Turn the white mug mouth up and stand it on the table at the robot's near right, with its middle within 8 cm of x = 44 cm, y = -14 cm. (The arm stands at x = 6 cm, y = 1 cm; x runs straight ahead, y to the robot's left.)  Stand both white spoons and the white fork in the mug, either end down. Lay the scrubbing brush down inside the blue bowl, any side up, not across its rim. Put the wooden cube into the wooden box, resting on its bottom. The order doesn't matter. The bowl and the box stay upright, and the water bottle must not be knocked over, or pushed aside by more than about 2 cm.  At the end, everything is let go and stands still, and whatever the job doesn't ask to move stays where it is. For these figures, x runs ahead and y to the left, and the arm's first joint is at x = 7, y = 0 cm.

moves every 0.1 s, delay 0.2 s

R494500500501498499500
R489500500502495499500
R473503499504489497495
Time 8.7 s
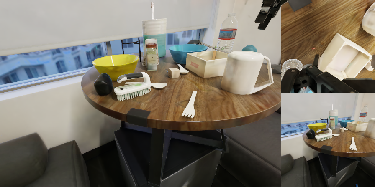C528 R595512372469595494432473432089e655436264

R460506500506483495495
R441511502509475493490
R429514504511469491494
R420517506512464489489
R417517509512462488494
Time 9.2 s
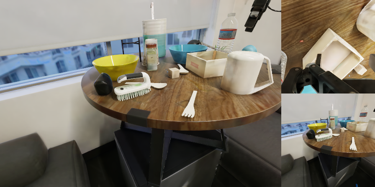C528 R580515369474596494447480417078e652435269

R415517511511461487489
R414517512510460487494
R418515514508462488490
R421514515507464489495
R435516516505470491494
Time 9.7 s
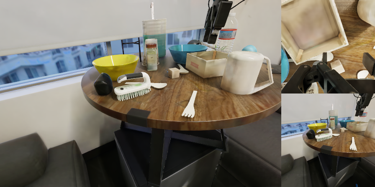C528 R549521367490599497490496401064e637432283

R448518515504476492500
R468517514502484494500
R483514512502490496500
R493506511502494497500
R498500509502496498500
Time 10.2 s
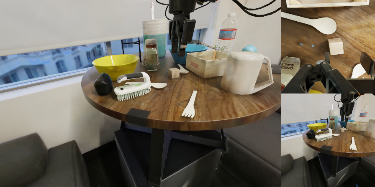C528 R530529368499600498518498402058e621433293

R499496507502497499500
R500495506502498500500
R500495506
R500496505
R500496505
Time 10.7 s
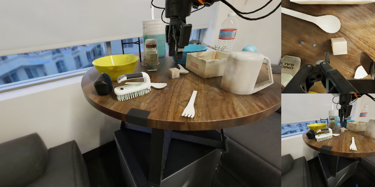C528 R530530369500600498519498402058e618433295

R501498503
R501499502
hold
hold
hold
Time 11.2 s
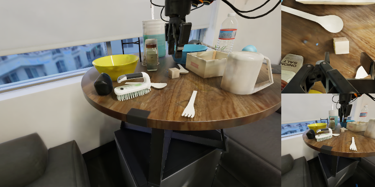C528 R529529371500600500521500402058e618433295

R500506499500497500500
R500511498500494500500
R499524497500493500500
R499536497500493500500
R498541497500495500500
R498542497500497501500
R498534498
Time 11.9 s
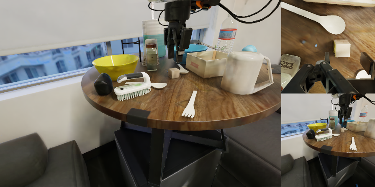C528 R530536370501600499528499404058e616434296

R498525498
R498515497
R498508497
R499504497
R499503497
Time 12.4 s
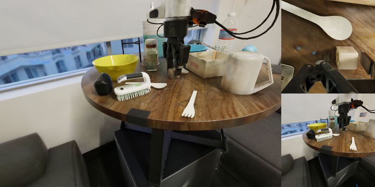C528 R530544371502600499530499404058e613435298

R499503497501500502460
R499502496500500502460
R500501496500500501460
R500499496500500501460
R500498496500500501463
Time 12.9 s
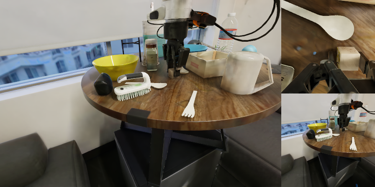C528 R529546371501600500530500404037e613435298

R500498496499500501469
R499498497499500501469
R499498498499500500469
hold
hold
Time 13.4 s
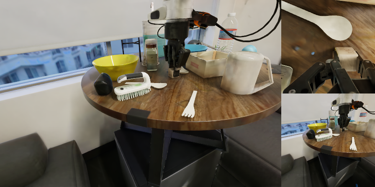C528 R529545370500600500530500405031e614435298

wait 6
R500494500
R500488500
R505473503500505500490
R511458505500509500490
R530446511501523500490
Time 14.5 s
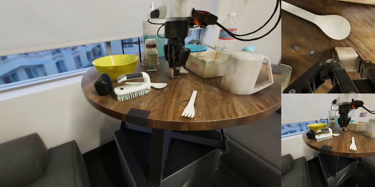C528 R529543370501600499530499405031e616434297

R548439516501534500490
R565446522502544500490
R575455524502550499490
R576474523502549499490
R573490520502546498490
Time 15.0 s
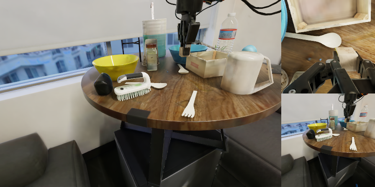C528 R543524375499600498492498400031e625432292

R560503515502537497490
R548510511502528497490
R531523507503518497490
R518534505503511497490
R510543505504507497490
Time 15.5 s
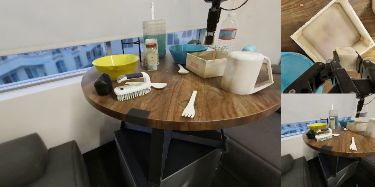C528 R564522380498600496451496413031e633431287

R506548506504505497490
R505545508504504497490
R505540510504503498490
R505530511504503498490
R505522511504502498490
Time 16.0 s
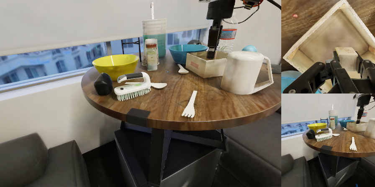C528 R565536379499600496448496415031e633431288

R504516510504502498490
R504513510504502499490
R504510510504502499490
R504508510504502499490
R504506510504502499515
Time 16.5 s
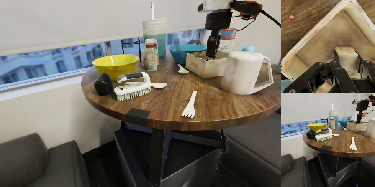C528 R565542379499600496447496415031e631431290

R504505510504502499515
R504505510504502499515
R504505509504502499509
R504505508503502498500
R503503505502501498500
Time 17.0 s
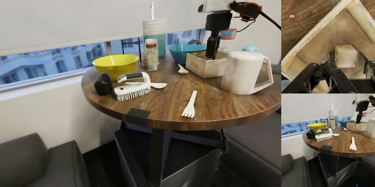C528 R565542380498600498447498415046e631431290

R501502503
hold
hold
hold
hold
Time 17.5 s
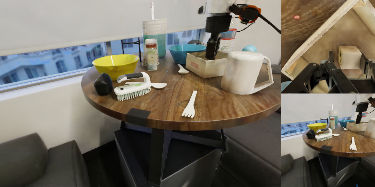C528 R566543381500600500446500416046e630431291

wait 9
R499493500
R500487500
R500472499
R502460497
R503449488499502500500
R504444481499503500500
R506446461499506499514
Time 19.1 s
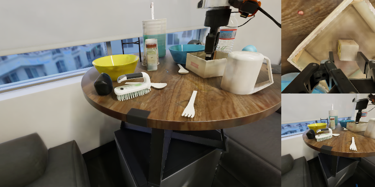C528 R565535383500600501446501416046e633431288

R508451443499509499514
R509457426499512499526
R511462414499513500517
R513469415499513500523
R514474419500512500517
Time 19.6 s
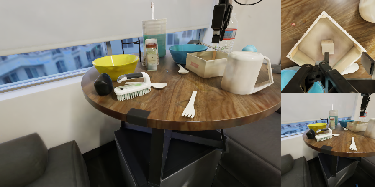C528 R565517367500600500437500423066e643432277

R513488433499510501514
R511500444498509501505
R508512461497506502505
R506518473497504502500
R504516482497502502500
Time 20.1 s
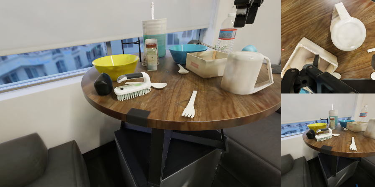C528 R568510346501600503428503431089e654436263

R500511488497501502500
R498507490497501503500
R496504492498501503500
R496503492498501503500
R496503492498501503500
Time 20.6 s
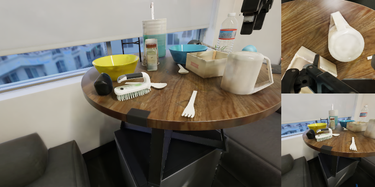C528 R570513343503600502427503432089e657437261

R498503493
R499502496
R501501498
hold
hold
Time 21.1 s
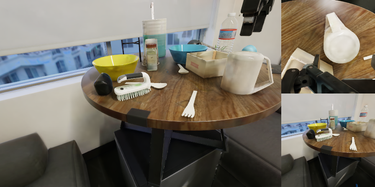C528 R568514341500600500426500432089e657438260

hold
hold
hold
hold
hold
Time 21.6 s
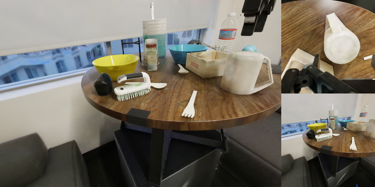C528 R569514341500600500426500433089e657438259

R499506500
R499512500
R499520499
R499526499
R500529500
R500530500
R499531501
R499532501
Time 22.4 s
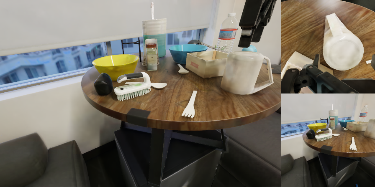C528 R569522341499600500426500433089e657438260

R499528501
R499524501
R499515501
R499507501
R499503501
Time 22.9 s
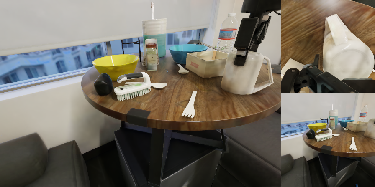C528 R569532341500600500426500433089e656437261

R498501501
R498501501500498500460
R499501501500498500460
R499501501500498499460
R499501501499499499460
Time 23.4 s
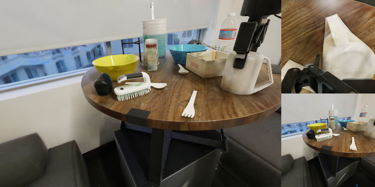C528 R569532341499600500426500433080e655437261

R499501501499499499460
R499501501499499499460
hold
hold
hold
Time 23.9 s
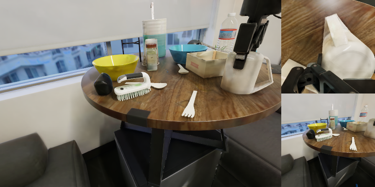C528 R569532341499600500427500432080e655437261

hold
hold
hold
hold
hold
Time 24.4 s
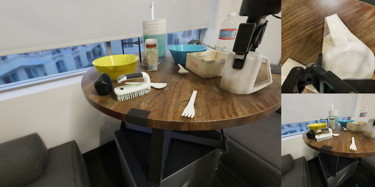C528 R568532341500600500427500432080e655437262

R501501499
R501501499
R501501499
R501501499
R502494499
R502488499
R509479501500507500490
R516470503500514500490
R531469508500530500490
R543470512501543501490
R552474515502554501490
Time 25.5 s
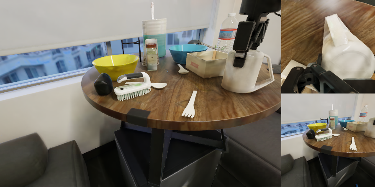C528 R571530343501600498420500439080e654437260

R556478516502561501490
R554482516502565501490
R550486516502566501490
R544488519502567500490
R539490523502567500490
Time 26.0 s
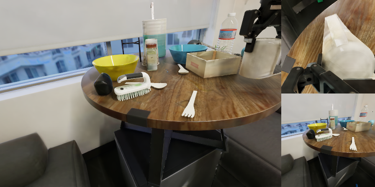C528 R589526352500600498400500507080e650439252

R534490530502567500490
R530490538502567500490
R525489546502565500490
R521489552502562500490
R516494549501552500490
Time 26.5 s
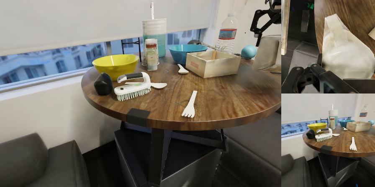C528 R604526363500600499438501578080e640437251

R511498544501544500490
R505506531501531500490
R501511520502520501490
R498509511502512501490
R497505506503508501490
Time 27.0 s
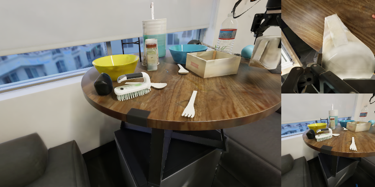C528 R610530377501600498482503598080e632433262

R497501503503506501490
R500500500500500500490
hold
hold
hold
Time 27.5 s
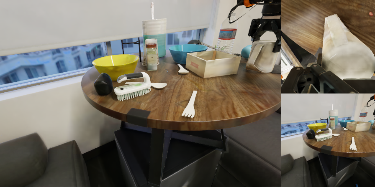C528 R610532378500600497485503599080e632432266

R500500500500500500514
R500500500500500500509
R500500500500500500509
R500499500500500500505
R500496500
R500494501
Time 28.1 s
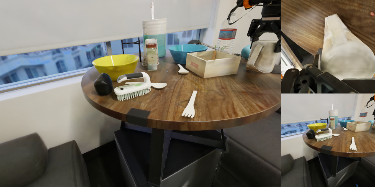C528 R610533378500600496485504599089e631432266

R500494501
R500495500
R501497499
R501498498
R501499497
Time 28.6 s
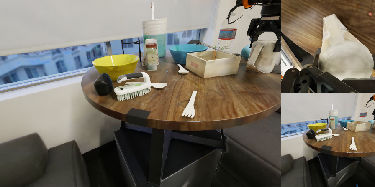C528 R610532378500600497485503599089e631432267

R501500497500500502500
R501501497500500505500
R501502497499501512500
R501502497498501518500
R502503498498502526500
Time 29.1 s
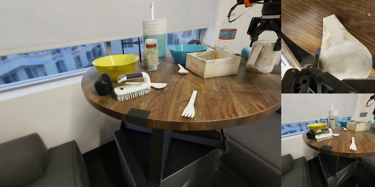C528 R609532378497600497484503599089e632432266

R501503499497502531500
R499503499497502534500
R497504498496502535500
R494505497495501535500
R492506498494500535500
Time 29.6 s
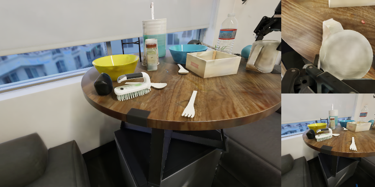C528 R611531378460592496487499599089e637432267

R492507499494500535500
R492507500494500535500
R493507502493500534500
R494507504493500534500
R494507505493499534500
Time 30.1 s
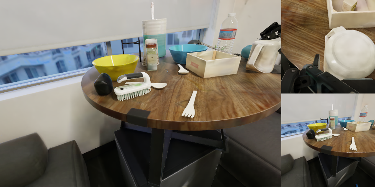C528 R608531376423564493489497599089e641432277

R494508505493499534500
R494511506493498533500
R495512506493498531500
R496514506493498527500
R498514506493498523500
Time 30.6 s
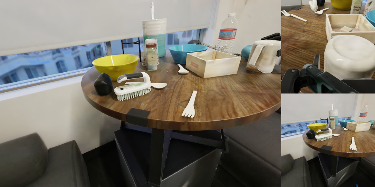C528 R605530375403524491490496599089e641434297

R501512505494498517500
R503509505495498512500
R503506505496498507500
R503503504497499503500
R502502504497499501500
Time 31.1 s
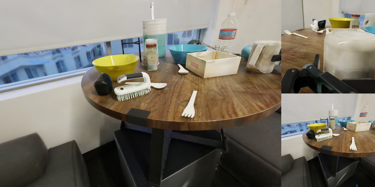C528 R604533376401502490489497599089e639439316

R502501502497499501500
R502501502496499501460
R502502501496499501460
R501503501496499500460
R501503501497500500460
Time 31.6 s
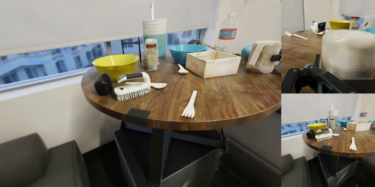C528 R604533377401500489489497599080e639440319

R500503501498500499460
R500503501498500499460
R500503500
R500504500
R500504500
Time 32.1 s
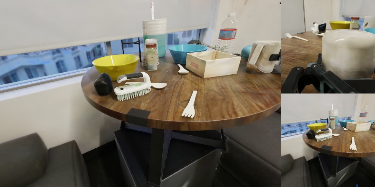C528 R604532377401499488488499599080e639441320

R500504500
R500504500
R500504500
R500504500
R500504500
R500504500
R500504500
R500504500
R500504500
R500499500504500499490
R500494500508500500490
R500484500520500501490
R499474500531500502490
R499472499545500504490
R498473498555500506490
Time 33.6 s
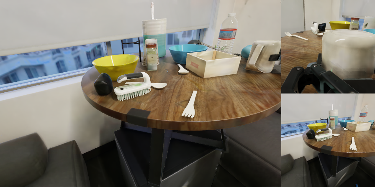C528 R604532377401500488488490599080e639441319

R497475496562500507490
R497478495565500508490
R497480495566500508490
R496481495567500508490
R496481495567500508490
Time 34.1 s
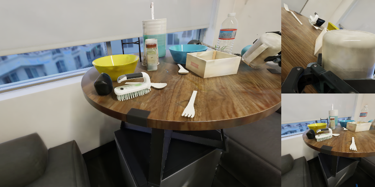C528 R605528378401500488491428569080e639439317

R496481495568501508490
R496481495568501509490
R496482496568501509490
R496483496568501509490
R496484496568500509490
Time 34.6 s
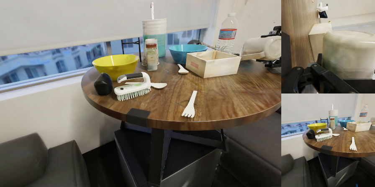C528 R604528378401501488499400497080e640439316

R496485496568500509490
R496485496568500509490
R496487496566500509490
R497488496564500509490
R497496496559500508490
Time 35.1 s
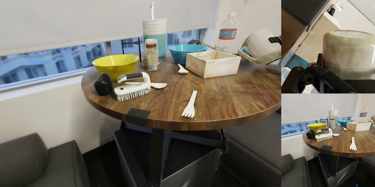C528 R604528378401501488508432427080e640439316

R497503496554500507490
R497508496544500506490
R497510496537500505490
R498508497526500504490
R498505498519500504490
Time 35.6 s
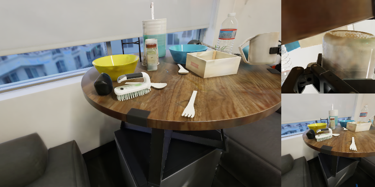C528 R603532378401501488511484402080e640440318

R499502499513500503490
R499500500510500502490
R499503500508500501490
R499506500507500501490
R499508501506500501490
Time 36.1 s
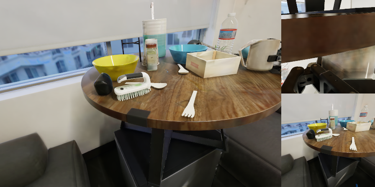C528 R603535377401500488512495401080e640442321

R499510501506500501490
R499510501505500501490
R498511501505500500490
R498511501505500500490
R498511501505500499490
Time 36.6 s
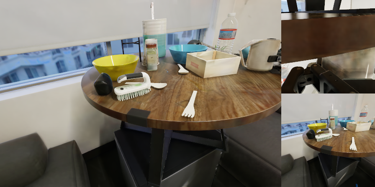C528 R603535377401499488512496401080e640442322

R498511501505501499490e502502503
R498511501505501499490
R498511501505501499490
R498511501505500498490
R498511501505500498490
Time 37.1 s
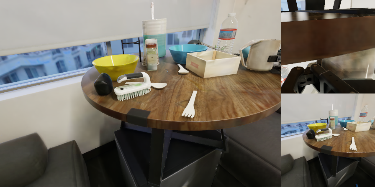C528 R603535377401498488512496401080e641443322

R498511501505500498490
R498508501505500498490
R498504501505500498490
R498502501505500498514
R498499501505500498510
R498499501505500498510
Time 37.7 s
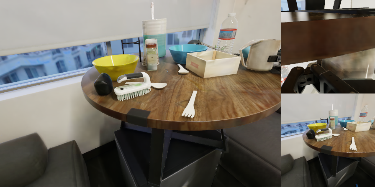C528 R603535377401498488512496401080e641443322

R498498500505500498505
R504496501505500499500
R511494501505500499500
R524490502505500499500
R537485502504500499500
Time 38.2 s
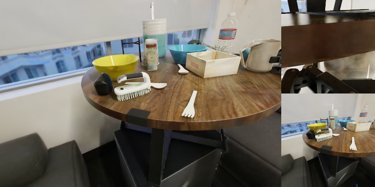C528 R604536377401499489511496401089e641443322

R534467500504499500500
R527450498504498500500
R512434494502497499500
R499422490500496497500
R485429482494496492486
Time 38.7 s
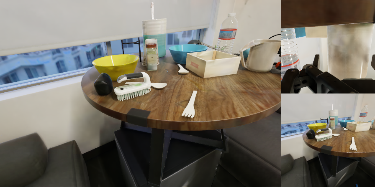C528 R614528381400499491509496400089e643441318

R475441475489496488486
R461463467479497480475
R449481462470498474485
R441491458463500469478
R453494463472501475486
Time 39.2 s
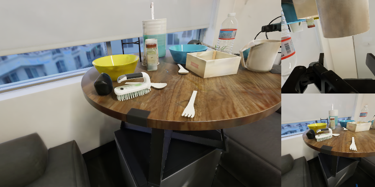C528 R607510378402512486510471405068e641434300

R455496462470503472494
R471498469479504479500
R468500469474507474494
R476501474481506479493
R469501471476508473494
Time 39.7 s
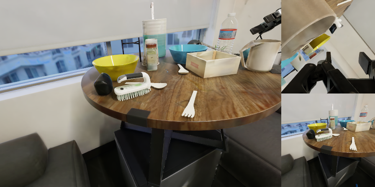C528 R591509370409535478493434426052e638431281

R476501475482506478500
R469502472477510472494
R477502476483508477494
R471503472478511471500
R478503476484509477500
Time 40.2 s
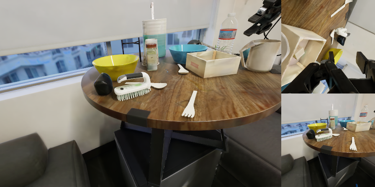C528 R579509363419552472464419453040e634432271

R470508474480513471500
R478507479486511476500
R470511476482514470500
R478508481487511476500
R469514478484515469500
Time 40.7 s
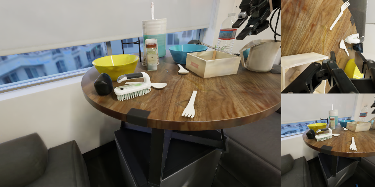C528 R567512356434566466435426484040e631432266

R477512483489512475500
R467518479485516469500
R475514484489512475500
R465521481487517468500
R459526480485520464500
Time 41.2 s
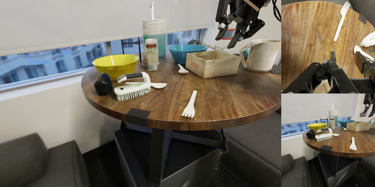C528 R555518347451578460413453513040e626433266

R466522484489516470500
R468523485491514474500
R473524487493513477500
R482522491496509483495
R488519494498504489500
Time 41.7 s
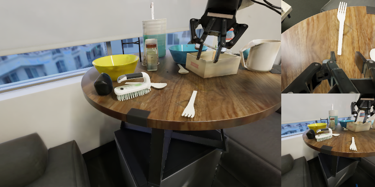C528 R541527339472585455409491540040e622432272

R495511498500501494500
R501505502502499497500
R503501503503498498500
R504499503504497498500
R504499502504497498500
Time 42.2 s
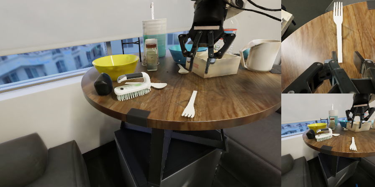C528 R537532337476585452411500545035e620432278

R504499502504497499500
R503499501503498499500
R502499500
R502499499
R502499500
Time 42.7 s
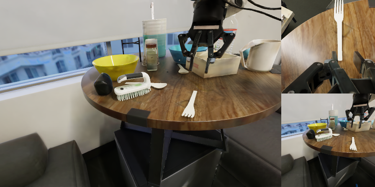C528 R538532338478586454410500543035e620432278

R502499500
R502499500
R502500500
R502501499
R502502498
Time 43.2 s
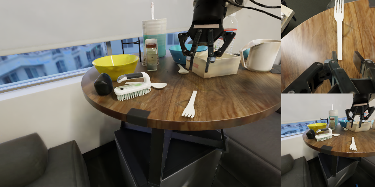C528 R538531338478587455410500543035e620432277

R502502498
R501502498
R501501498
hold
hold
hold
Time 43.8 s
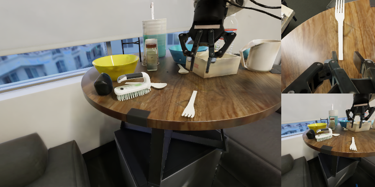C528 R538532338479587455410500543035e620432277

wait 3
R497505497
R494510494
R491520489
R488528486
R487531484
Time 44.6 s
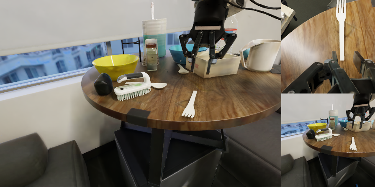C528 R538533336479587455410500543035e620432277

R486531484
R487524488498501502500
R488517492497501502500
R489512495497501503500
R489510496498501503500
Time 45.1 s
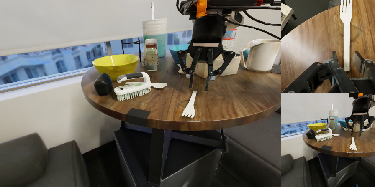C528 R537543331480588456410501543035e620432277

R489507497498501503500
R490505497
R490503498
R491502498
R491502498499500502465
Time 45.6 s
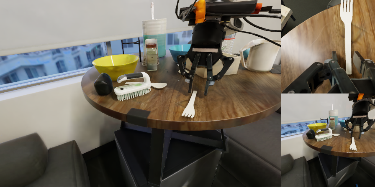C528 R536545331479587456410501544035e620432279

R492502499499500502465
R495501500499499501467
R497500501499499501477
R499499502499500501486
R499499502500500500491
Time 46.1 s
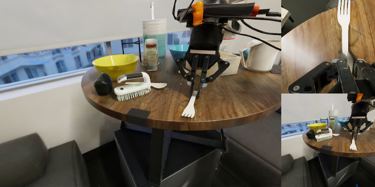C528 R534546330478586455410500543009e619432279

R499499502500500500491
R499499501500500500491
hold
hold
hold
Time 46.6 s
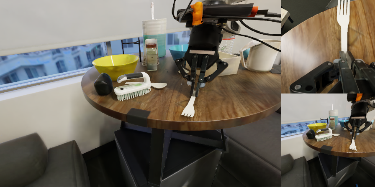C528 R534546330477586454410499544009e619432280

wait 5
R503494502
R504489505
R512477513503496503491
R522466519505492507491
R540455528514481516491
R555448533521472524491
R565444535528466528491
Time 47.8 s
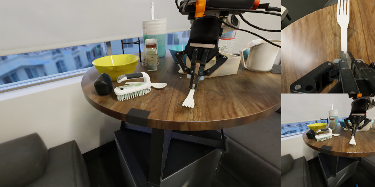C528 R536539336474586457407490537009e621432276

R570444532532463531491
R571446528536461530491
R569447526538460529491
R567449525540460527491e535513454
R565450525541460526491e536512465
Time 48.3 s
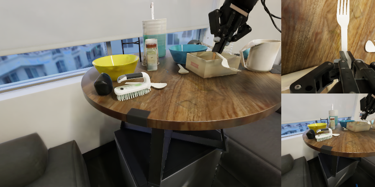C528 R560519355457587477414452481009e628434261

R564451525542461523491
R564453526544461520491
R561456526544463516491
R557456526544465513491
R548463523539470510491
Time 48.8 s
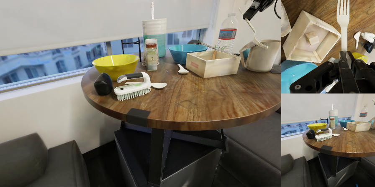C528 R585499370437577499453460422009e638437252

R541470519535474508491
R529489512526480505491
R520505507518485503491
R509524502510490501491
R502539500505494500491e515501506
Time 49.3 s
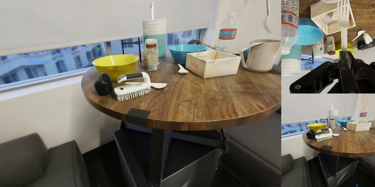C528 R600489379427567511480495402009e645438252

R498550500502497500491e514500508
R497556499
R497554499
R497550499
R497539499
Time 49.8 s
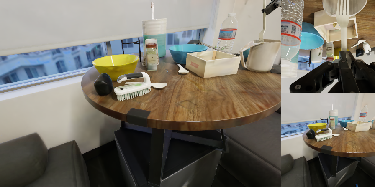C528 R601504379427568510485499401009e647437254

R496530499
R496523500
R496518500
R497513500502500502530
R497508500501499502530
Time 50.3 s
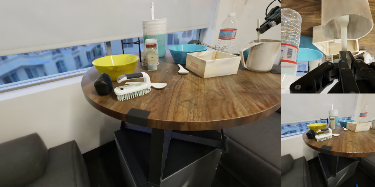C528 R601515379428568510485499401009e647436257

R497505500501500502529
R497504500501500502520
R497504500501500502511
R497504500
R497503500
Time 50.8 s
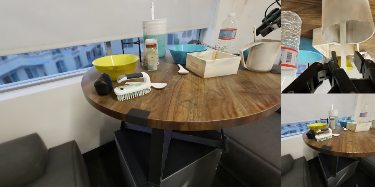C528 R601516379427568510485499401039e648436258

R498502499
hold
hold
hold
hold
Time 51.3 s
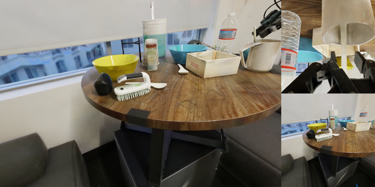C528 R600517379426567510486499401039e649436258

hold
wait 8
R504496499
R507491499
R512480497
R516469494500499499500
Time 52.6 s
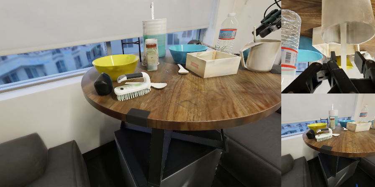C528 R600516379426567511485500401039e649437256

R503466489500498496500
R490467484500497492500
R464474477500495487505
R444479472500493482505
R430487469501491478506
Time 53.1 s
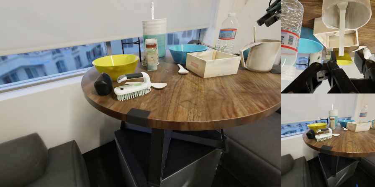C528 R598506377427567513487505401040e649439251

R423493469503490476500
R421498472504490474500
R421500474504490474500
R421501477503490474500e482485527
R420502480503489474500e476480539
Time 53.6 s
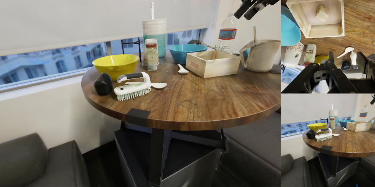C528 R569502363445583507504511401046e646440247

R417506483502489475500
R414510485500489476500
R412516486499489478500
R411521486498490479500
R411524485497490480500
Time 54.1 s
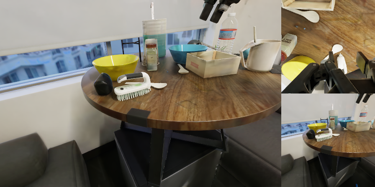C528 R539504351470595506523514404046e637436257

R411526484496491480500
R415525484495492482500
R418524485494492483500
R431524490494494486500
R442525495494496488500
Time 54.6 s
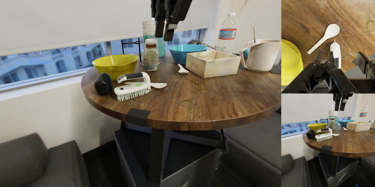C528 R510513341490599505539508408046e621432278

R461523502495499492500
R476520505497501494500
R489512507498502495500
R496504506499502496500
R498499505500502496500
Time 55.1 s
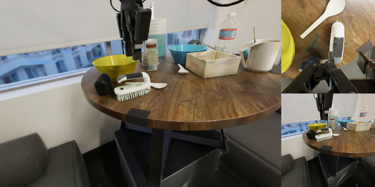C528 R495521338498600500544501410046e609436296

R499498504501502497500
R500498504501502497500
R501500504501502496500
R500500503500502497500
R498501503
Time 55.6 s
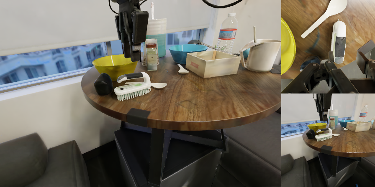C528 R495521339499600500544501410046e608436298

R498502502
R499501501
hold
hold
hold
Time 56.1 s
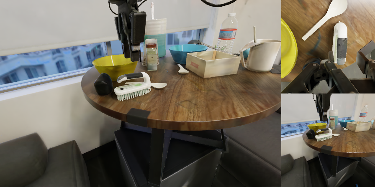C528 R495522339501600499542499409046e607437300

hold
hold
R502500500
R502500500
R502500500
R502500500
R502500500
R502500500
R502500500
R502500500
R502500500
R502500500
R502501500
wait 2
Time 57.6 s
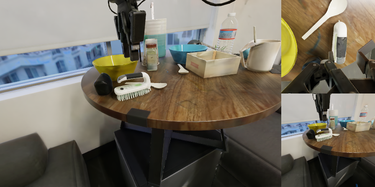C528 R495521339501600500542499409046e607437300

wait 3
R500505501
R500510501
R499522501
R497532501
R496536501
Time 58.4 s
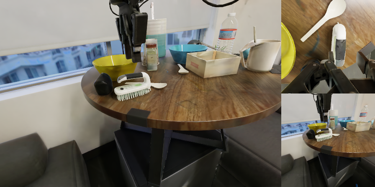C528 R496523339502600499542499409046e607437300

R494537501
R493530501
R491524501
R491515501
R490509501
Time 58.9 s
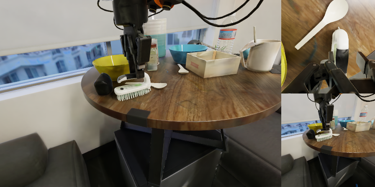C528 R498534339502600499542498409046e606438301

R490506501
R490504501
R490504501501500502460
R490505501500500502460
R491505500500500501460
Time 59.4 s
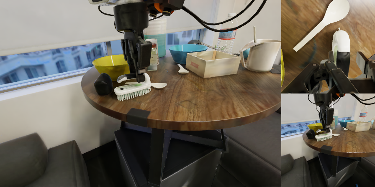C528 R497535339502600500542499409043e606438301

R494504500500500501467
R495502500500500500476
R496502500499500500482
R497502500499500500482
R497502500499500500482
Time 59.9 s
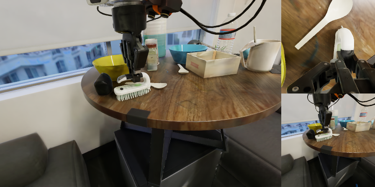C528 R496536339501600500542500409018e605438302

R497501500
R498501500
R498501500
hold
hold
hold
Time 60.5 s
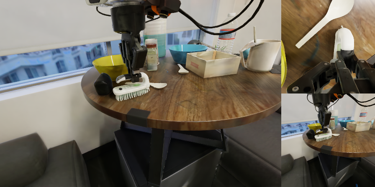C528 R495536339501600500542500409018e605438302

hold
R501501499
R501501499
R502501499
R502501499
R502501499
R502496498
R502490496
R509477499
R516464503
R534455517500502499490
R551449529500503499490
R566447540
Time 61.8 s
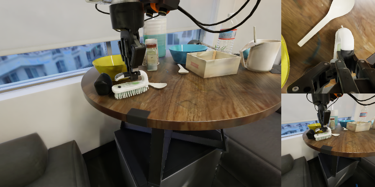C528 R495532341501600500541500409018e606438301

R575448546499502500490
R579456548499502500490
R579463548499502500490
R575473549498502500490
R570481551498503500490
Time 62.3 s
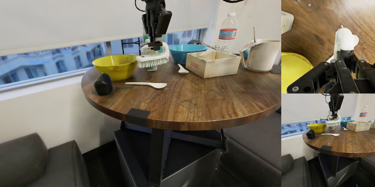C528 R517517363501600502535501406018e614434296

R564488555497503501490
R558491558497502501490
R551492563497502501490
R544491568497501501490
R537491571498500501490
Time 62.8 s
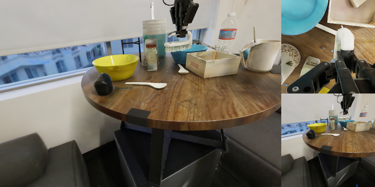C528 R541514388502600502528501404018e618434299

R533492572498500500490
R527495562
R522497553
R513508533497498500490
R507518518498498500490
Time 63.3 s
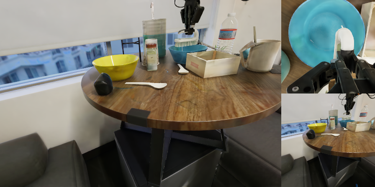C528 R554516415501600502524501403018e618438312

R503526505498497500490
R501530501499497501490
R502528499500497501490
R503524497501497501490
R505515497502497501490
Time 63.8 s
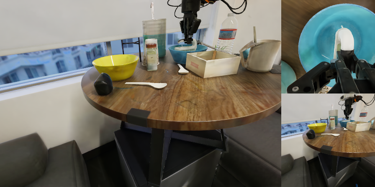C528 R555529420502600498524498403018e616443320

R505507496502497501490
R505501496502498501490
R505502495
R505501495
R505501495
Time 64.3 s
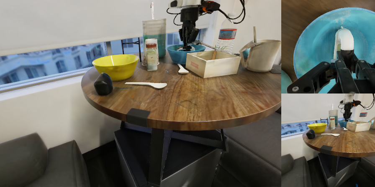C528 R554535420502600499524498403018e616443322

R505501495501498501525
R505501495501498501525
R505501495501498501525
R505499495501498501517
R505495496501498501508
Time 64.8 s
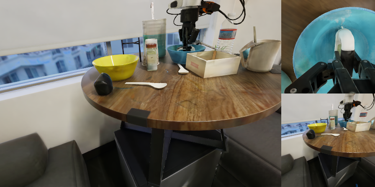C528 R554536420502600499524498403035e616443321

R505491497
R505491497
R503493497
R500496497
R498500497
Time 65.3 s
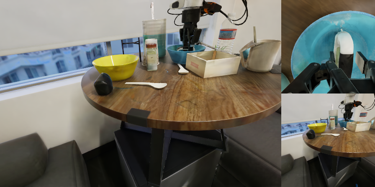C528 R556535420501600500526500403043e617442320

R496502498
R496503499
R496502500
R497501501
R497501501
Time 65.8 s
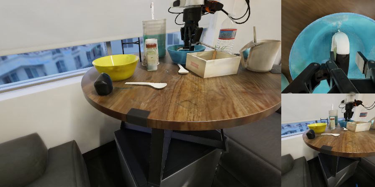C528 R556535419501600500526500403043e617442319

R498501502
R498501502
R499501502
R499501502
R499501502
R499500502
R498499502
R499499502
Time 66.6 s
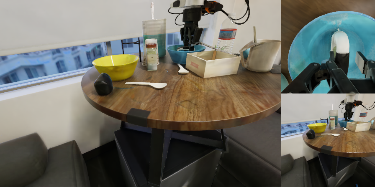C528 R556535419501600500526499403043e617442319

R499499502
hold
hold
hold
hold
hold
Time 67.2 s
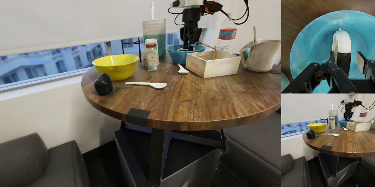C528 R556535419500600500526500403043e617442320

hold
R500494499
R500488499
R499475496
R499463492500501500500
R493464475500505502500
R488469460501509505500
R481482438502514508505
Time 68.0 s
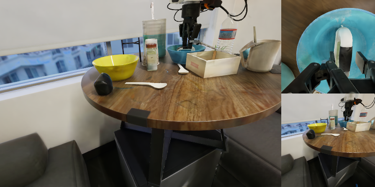C528 R553528420498600501525501403043e617441317

R477495422503519510505
R475504411504522512508
R477509405505524513500
R480510404505525514507
R483510405504525514500
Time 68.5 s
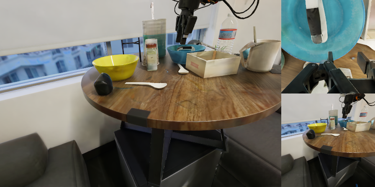C528 R538524398482598503507504400052e620435301

R485509407503525515506
R485509409503525515500
R486508415502524515506
R488508421501523514500
R491510437501520512500
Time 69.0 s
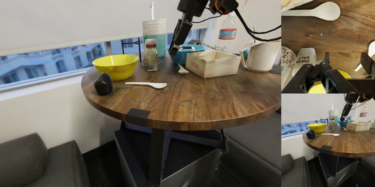C528 R524527365463592510480503402059e625432277

R493513451501517510500
R498514471501512506500e512502486
R501515486501508504500e506500498
R504510496500506502500
R505507500500504501500
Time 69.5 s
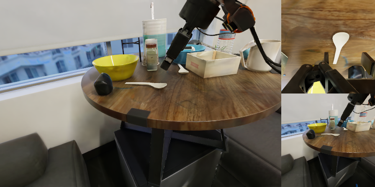C528 R517531347455587517465500406061e629432266

R504504500499503501500
R504503499
R504502499
R504502499
R503502498
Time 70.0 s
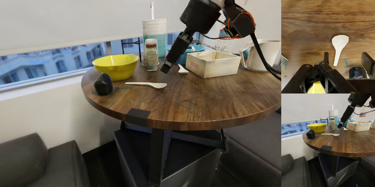C528 R518532347454587518463500407061e629432266

R503502498
R502501498
hold
hold
hold
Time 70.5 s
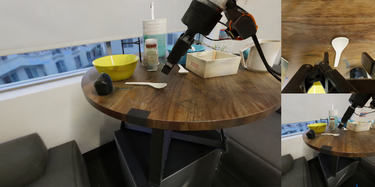C528 R518533347454587518462499408061e629432267

hold
R498504501
R496510503
R491521505
R486530506
R483534506
R481534505
R483527505
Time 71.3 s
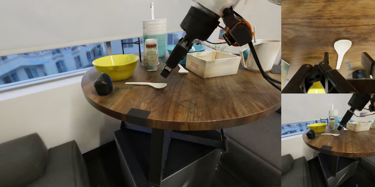C528 R517538348454587520460500408061e627432271

R484519504
R485512505
R485508504
R487505504
R489503503
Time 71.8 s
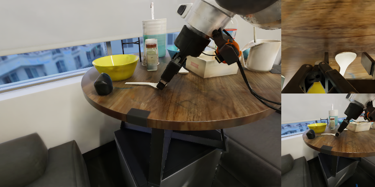C528 R515546349454587519459499409061e622432278

R491502503
R492501503
R492501503501498499460
R492501503501498499460
R493501503501498499460
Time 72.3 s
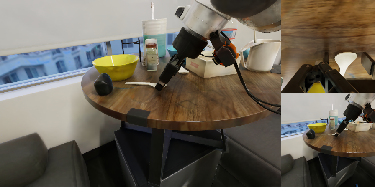C528 R514546349454587519460499408058e621432280

R496501503500499500460
R498501503500500500461
R500501501500500500463
R501501501500500499463
R501501500500500499463
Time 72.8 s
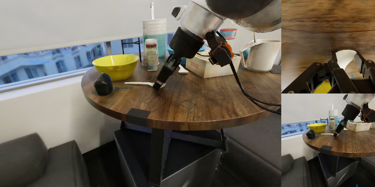C528 R512546350454587519461500408037e620432281

hold
hold
R501501499
R501501499
R501501499
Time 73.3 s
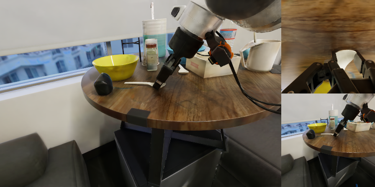C528 R512546350454587519462500408037e620432281

R501501499
R501501499
R501501499
R501501499
R501501499
R501501499
R501501499
R501501499
R501501499
R501501499
R501501499
R501501499
R501501499
R501501499
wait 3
R503496497
R506491494
R513475489497503501490
R519459485495506503490
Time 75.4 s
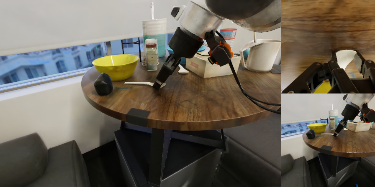C528 R512546350455587519461500408037e621432279

R529434486489516507490
R536415487485524510490
R542402486481529512490
R544397485479532513490
R543396485477532513490
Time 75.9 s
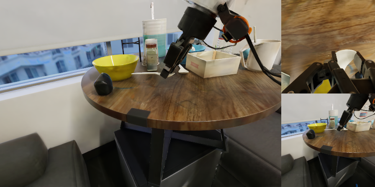C528 R521530346456589511446483418037e630433265

R540397485476533513490
R537399486475532513490
R535401487474532512490
R541407491471534512490
R547412496468536511490e508510485
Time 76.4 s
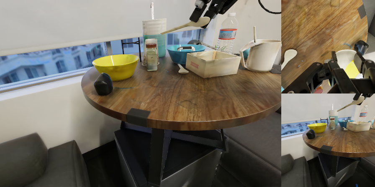C528 R538497341451587502421456457037e642441244

R560430506464539510490e503504494
R569445514461541508490
R576466525459542506490
R578480532458541504490
R574492541459538503490
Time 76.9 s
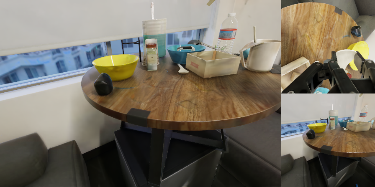C528 R563475342442581490420446524037e642443240

R570500550460536502490
R562508560462532500490
R556513568464529499490
R546515568469524499490
R539516566473520499490
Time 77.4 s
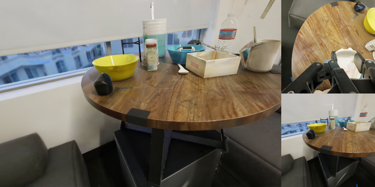C528 R592479357435574480446474580037e638437252

R527518553480514499490
R519520541486510499490
R508524527493505500490
R502527517498502500490
R498532512
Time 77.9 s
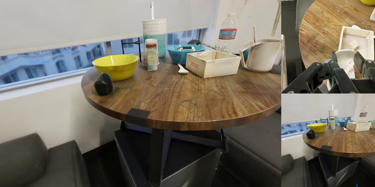C528 R604491373433569472462501593037e637431273

R496539510504501501490
R494542509506501502490
R494544508506501502490
R493536508506500502490
R493528509507500502490
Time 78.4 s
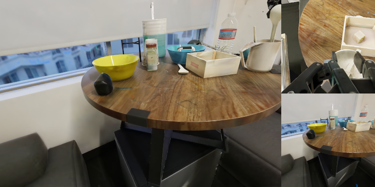C528 R605505373433568469463506593037e636431279

R493520511507500502490
R493515511507500502490
R493508512507500502530
R493504512507501502530
R494501512507501502530
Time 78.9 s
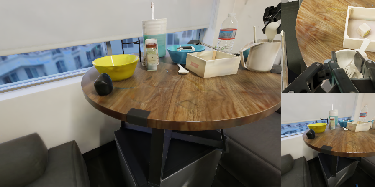C528 R605514372433568469463506593037e636431280

R493499512507501502523
R493499512507501502514
R493499512507501502505
R493498510506501502500
R493497506504501502500
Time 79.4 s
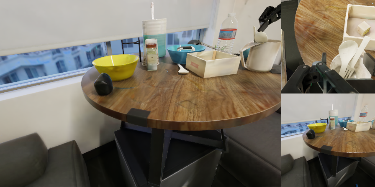C528 R605515374434569471463504593067e636431281

R495497503503500502500
R497497500
R499498499
R500498499
hold
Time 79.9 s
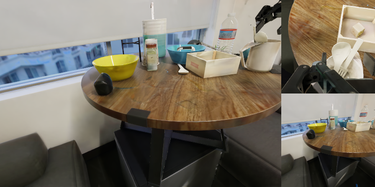C528 R603514376432569473463500593067e636431280

hold
hold
hold
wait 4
R503495501
R507491503
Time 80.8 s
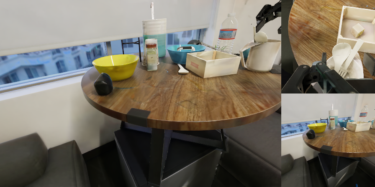C528 R603514375432569474463499593067e637431279

R510479505501500499500
R511469506503499498500
R496466502508497493500
R480468497513495489500
R456474489520493481495
R437480486527492474495
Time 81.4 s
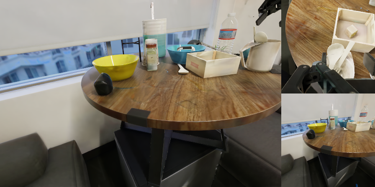C528 R603506378433571479462492592067e636432274

R427486481532490469493
R425490479534490467500
R433499480535489466494
R442506485534489465500
R448524490533489464495
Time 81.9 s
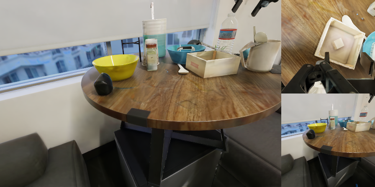C528 R574499373461592503444473578059e633435257

R449537494531489463500
R449552496529489462500
R448560498528489461500
R450561502525489462500
R449559504522490464500e438501527
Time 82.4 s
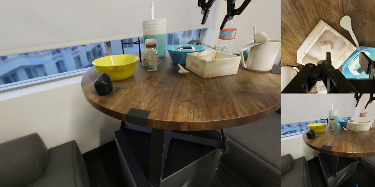C528 R551512366501592538420477556054e623439247

R457551510517492471500e443501533
R461541514513494478500
R472526519507496487500
R482515521503498493500
R488504517
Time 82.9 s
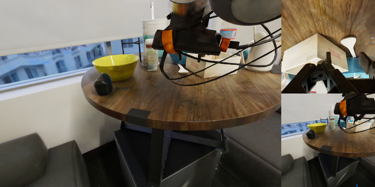C528 R539533365529575560410499544054e606442249

R489499512
R488497508
R488497505
R489497505
R490497505
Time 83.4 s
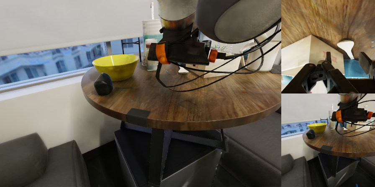C528 R538535368530574560410500545054e601442253

R492498504
R495499503
R498500501
hold
R501500498
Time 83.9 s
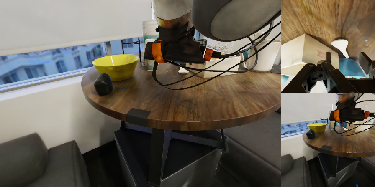C528 R535534370529574561410500543054e600442255

R502500498
R502499498
R503499499
R502499500
R502498500
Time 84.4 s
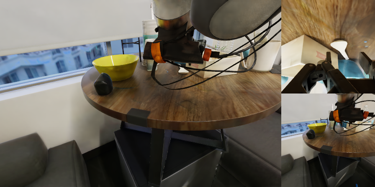C528 R535535369529574561410500543054e600441256

R501498500
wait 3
R503504503
R505509506
R509518512501501500500
R512526518
R512529521
R510529522
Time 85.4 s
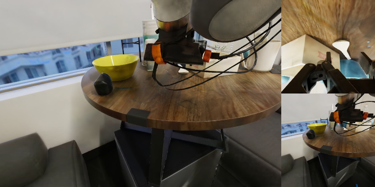C528 R537537371531573560411501545054e599442257

R506523517
R503518513
R501514509
R500513508
R499510506
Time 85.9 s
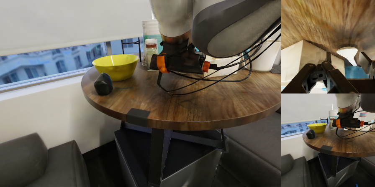C528 R541543376532573560411502546054e595443260

R499508505
R498507504
R498506504
R498506504500498502460
R498506504500498502460
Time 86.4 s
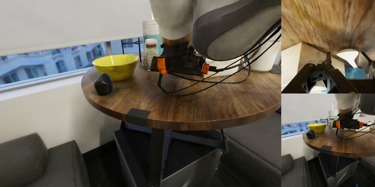C528 R541545377532573560411502546054e594443261

R499505503500499502460
R500503502500499501460
R500503500500500501462
R501503499500500501462
R501503499500500501462
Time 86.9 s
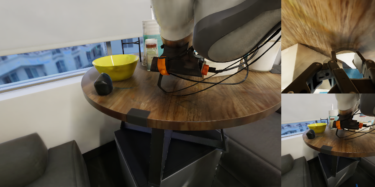C528 R540545378530573561410500545038e594443261

R501503499
R501503499
R501503499
R501503499
R501503498
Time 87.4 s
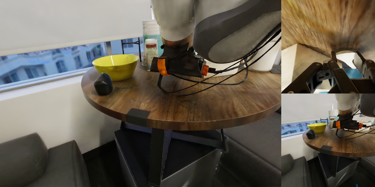C528 R540545378530573561410500544038e595443260

R501503498
R501503498
R501503498
R501503498
R501503498
R501503498
R501503498
R498500494
R494498490
R486488480
R478478469498501502490
R483456464495505508490
R493438464492509513490
R506423467488512519490
R516419469484513522490
R521418470481513522490
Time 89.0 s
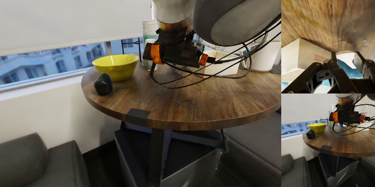C528 R535530370525576560414489549038e603441255

R523417470481513522490
R523416469480513521490
R523415467480513521490
R531423471477515523490
R539431477475516525490
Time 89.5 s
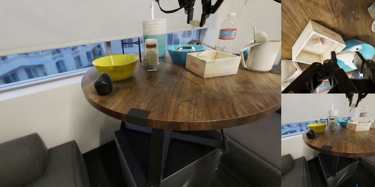C528 R544497364510590543432475569038e619439248

R554452490471518526490
R564469501468519528490
R571487511466519527490
R574497518465519526490
R572501521464518525490
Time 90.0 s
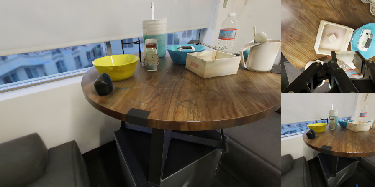C528 R567477364488598518464479591038e626438248

R569501523463517524490
R561502522464515522490
R553502522466514520490
R536507517470510517490
R522511512474508514490
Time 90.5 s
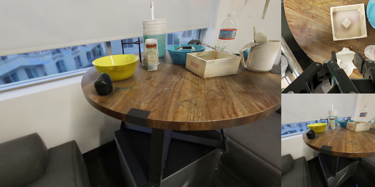C528 R599479373464593489495510599038e629433262

R505519505480504511490
R494524500486501508490
R489529495490499507490
R488533492493498506490
R488540493496498506490
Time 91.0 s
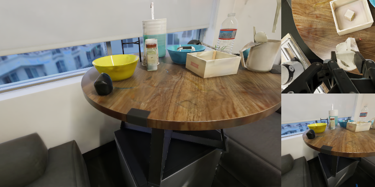C528 R607488378455586474503530595038e631431277

R489546494497498506490
R489547494498497506490
R490546494498497506490
R490538494499497506490
R491530495499497506490
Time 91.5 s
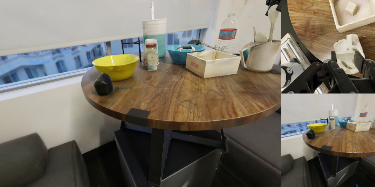C528 R607504378455585472504533594038e631431278

R491521495499497506490
R490516496499497506490
R490510496499497506530
R490506496499497506530
R490503496499497506530
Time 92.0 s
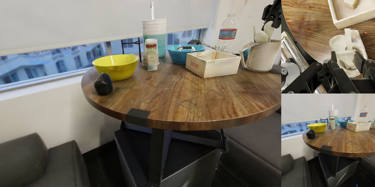C528 R607513377455585472503533594038e631431279

R490502497499497506523
R491501497499498505514
R494501498499499503505
R497500498
R499499498
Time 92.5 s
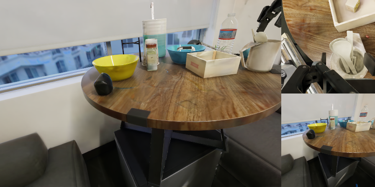C528 R605514377452583471500533594068e631431280

R500498498
R500498498
R500498498
R500498498
R500498498
R500498499
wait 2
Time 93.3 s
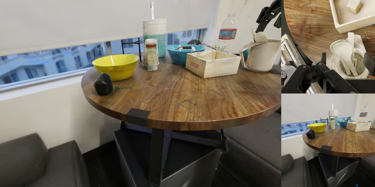C528 R605514377451582471500533594068e631431280

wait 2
R502493501
R505488503
R510473506
R515460510
R514453509500500500516
R512451508499501499516
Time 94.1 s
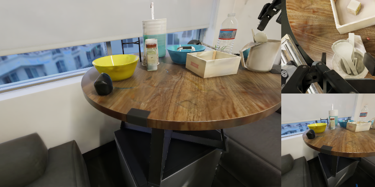C528 R606508377451582471499533594068e631431280

R508462506499501498519
R505473505498501498510
R504486504
R504496504498501498500
R504501504498502498500
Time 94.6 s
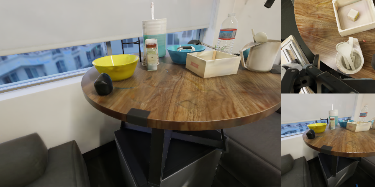C528 R608493378451582471498532595089e631431280

R504503504498502498500
R504503504498502498500
R504503504498501498500
R504503504
R504503504
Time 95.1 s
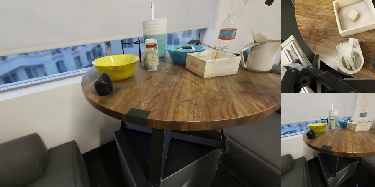C528 R608493378451582471499532595089e631431280

R503502502
hold
hold
hold
hold
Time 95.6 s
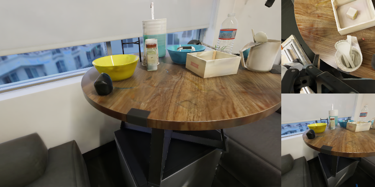C528 R609494379452582470500534594089e631431282

hold
hold
hold
hold
hold
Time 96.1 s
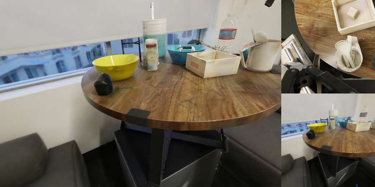C528 R609493379452582470499534594089e631431282

hold
hold
hold
hold
hold
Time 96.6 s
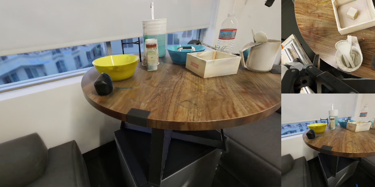C528 R609493379452582470499534594089e631431282

hold
hold
hold
hold
hold
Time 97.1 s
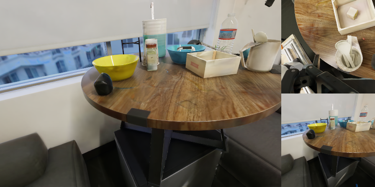C528 R609493379452582470499534594089e631431282

done
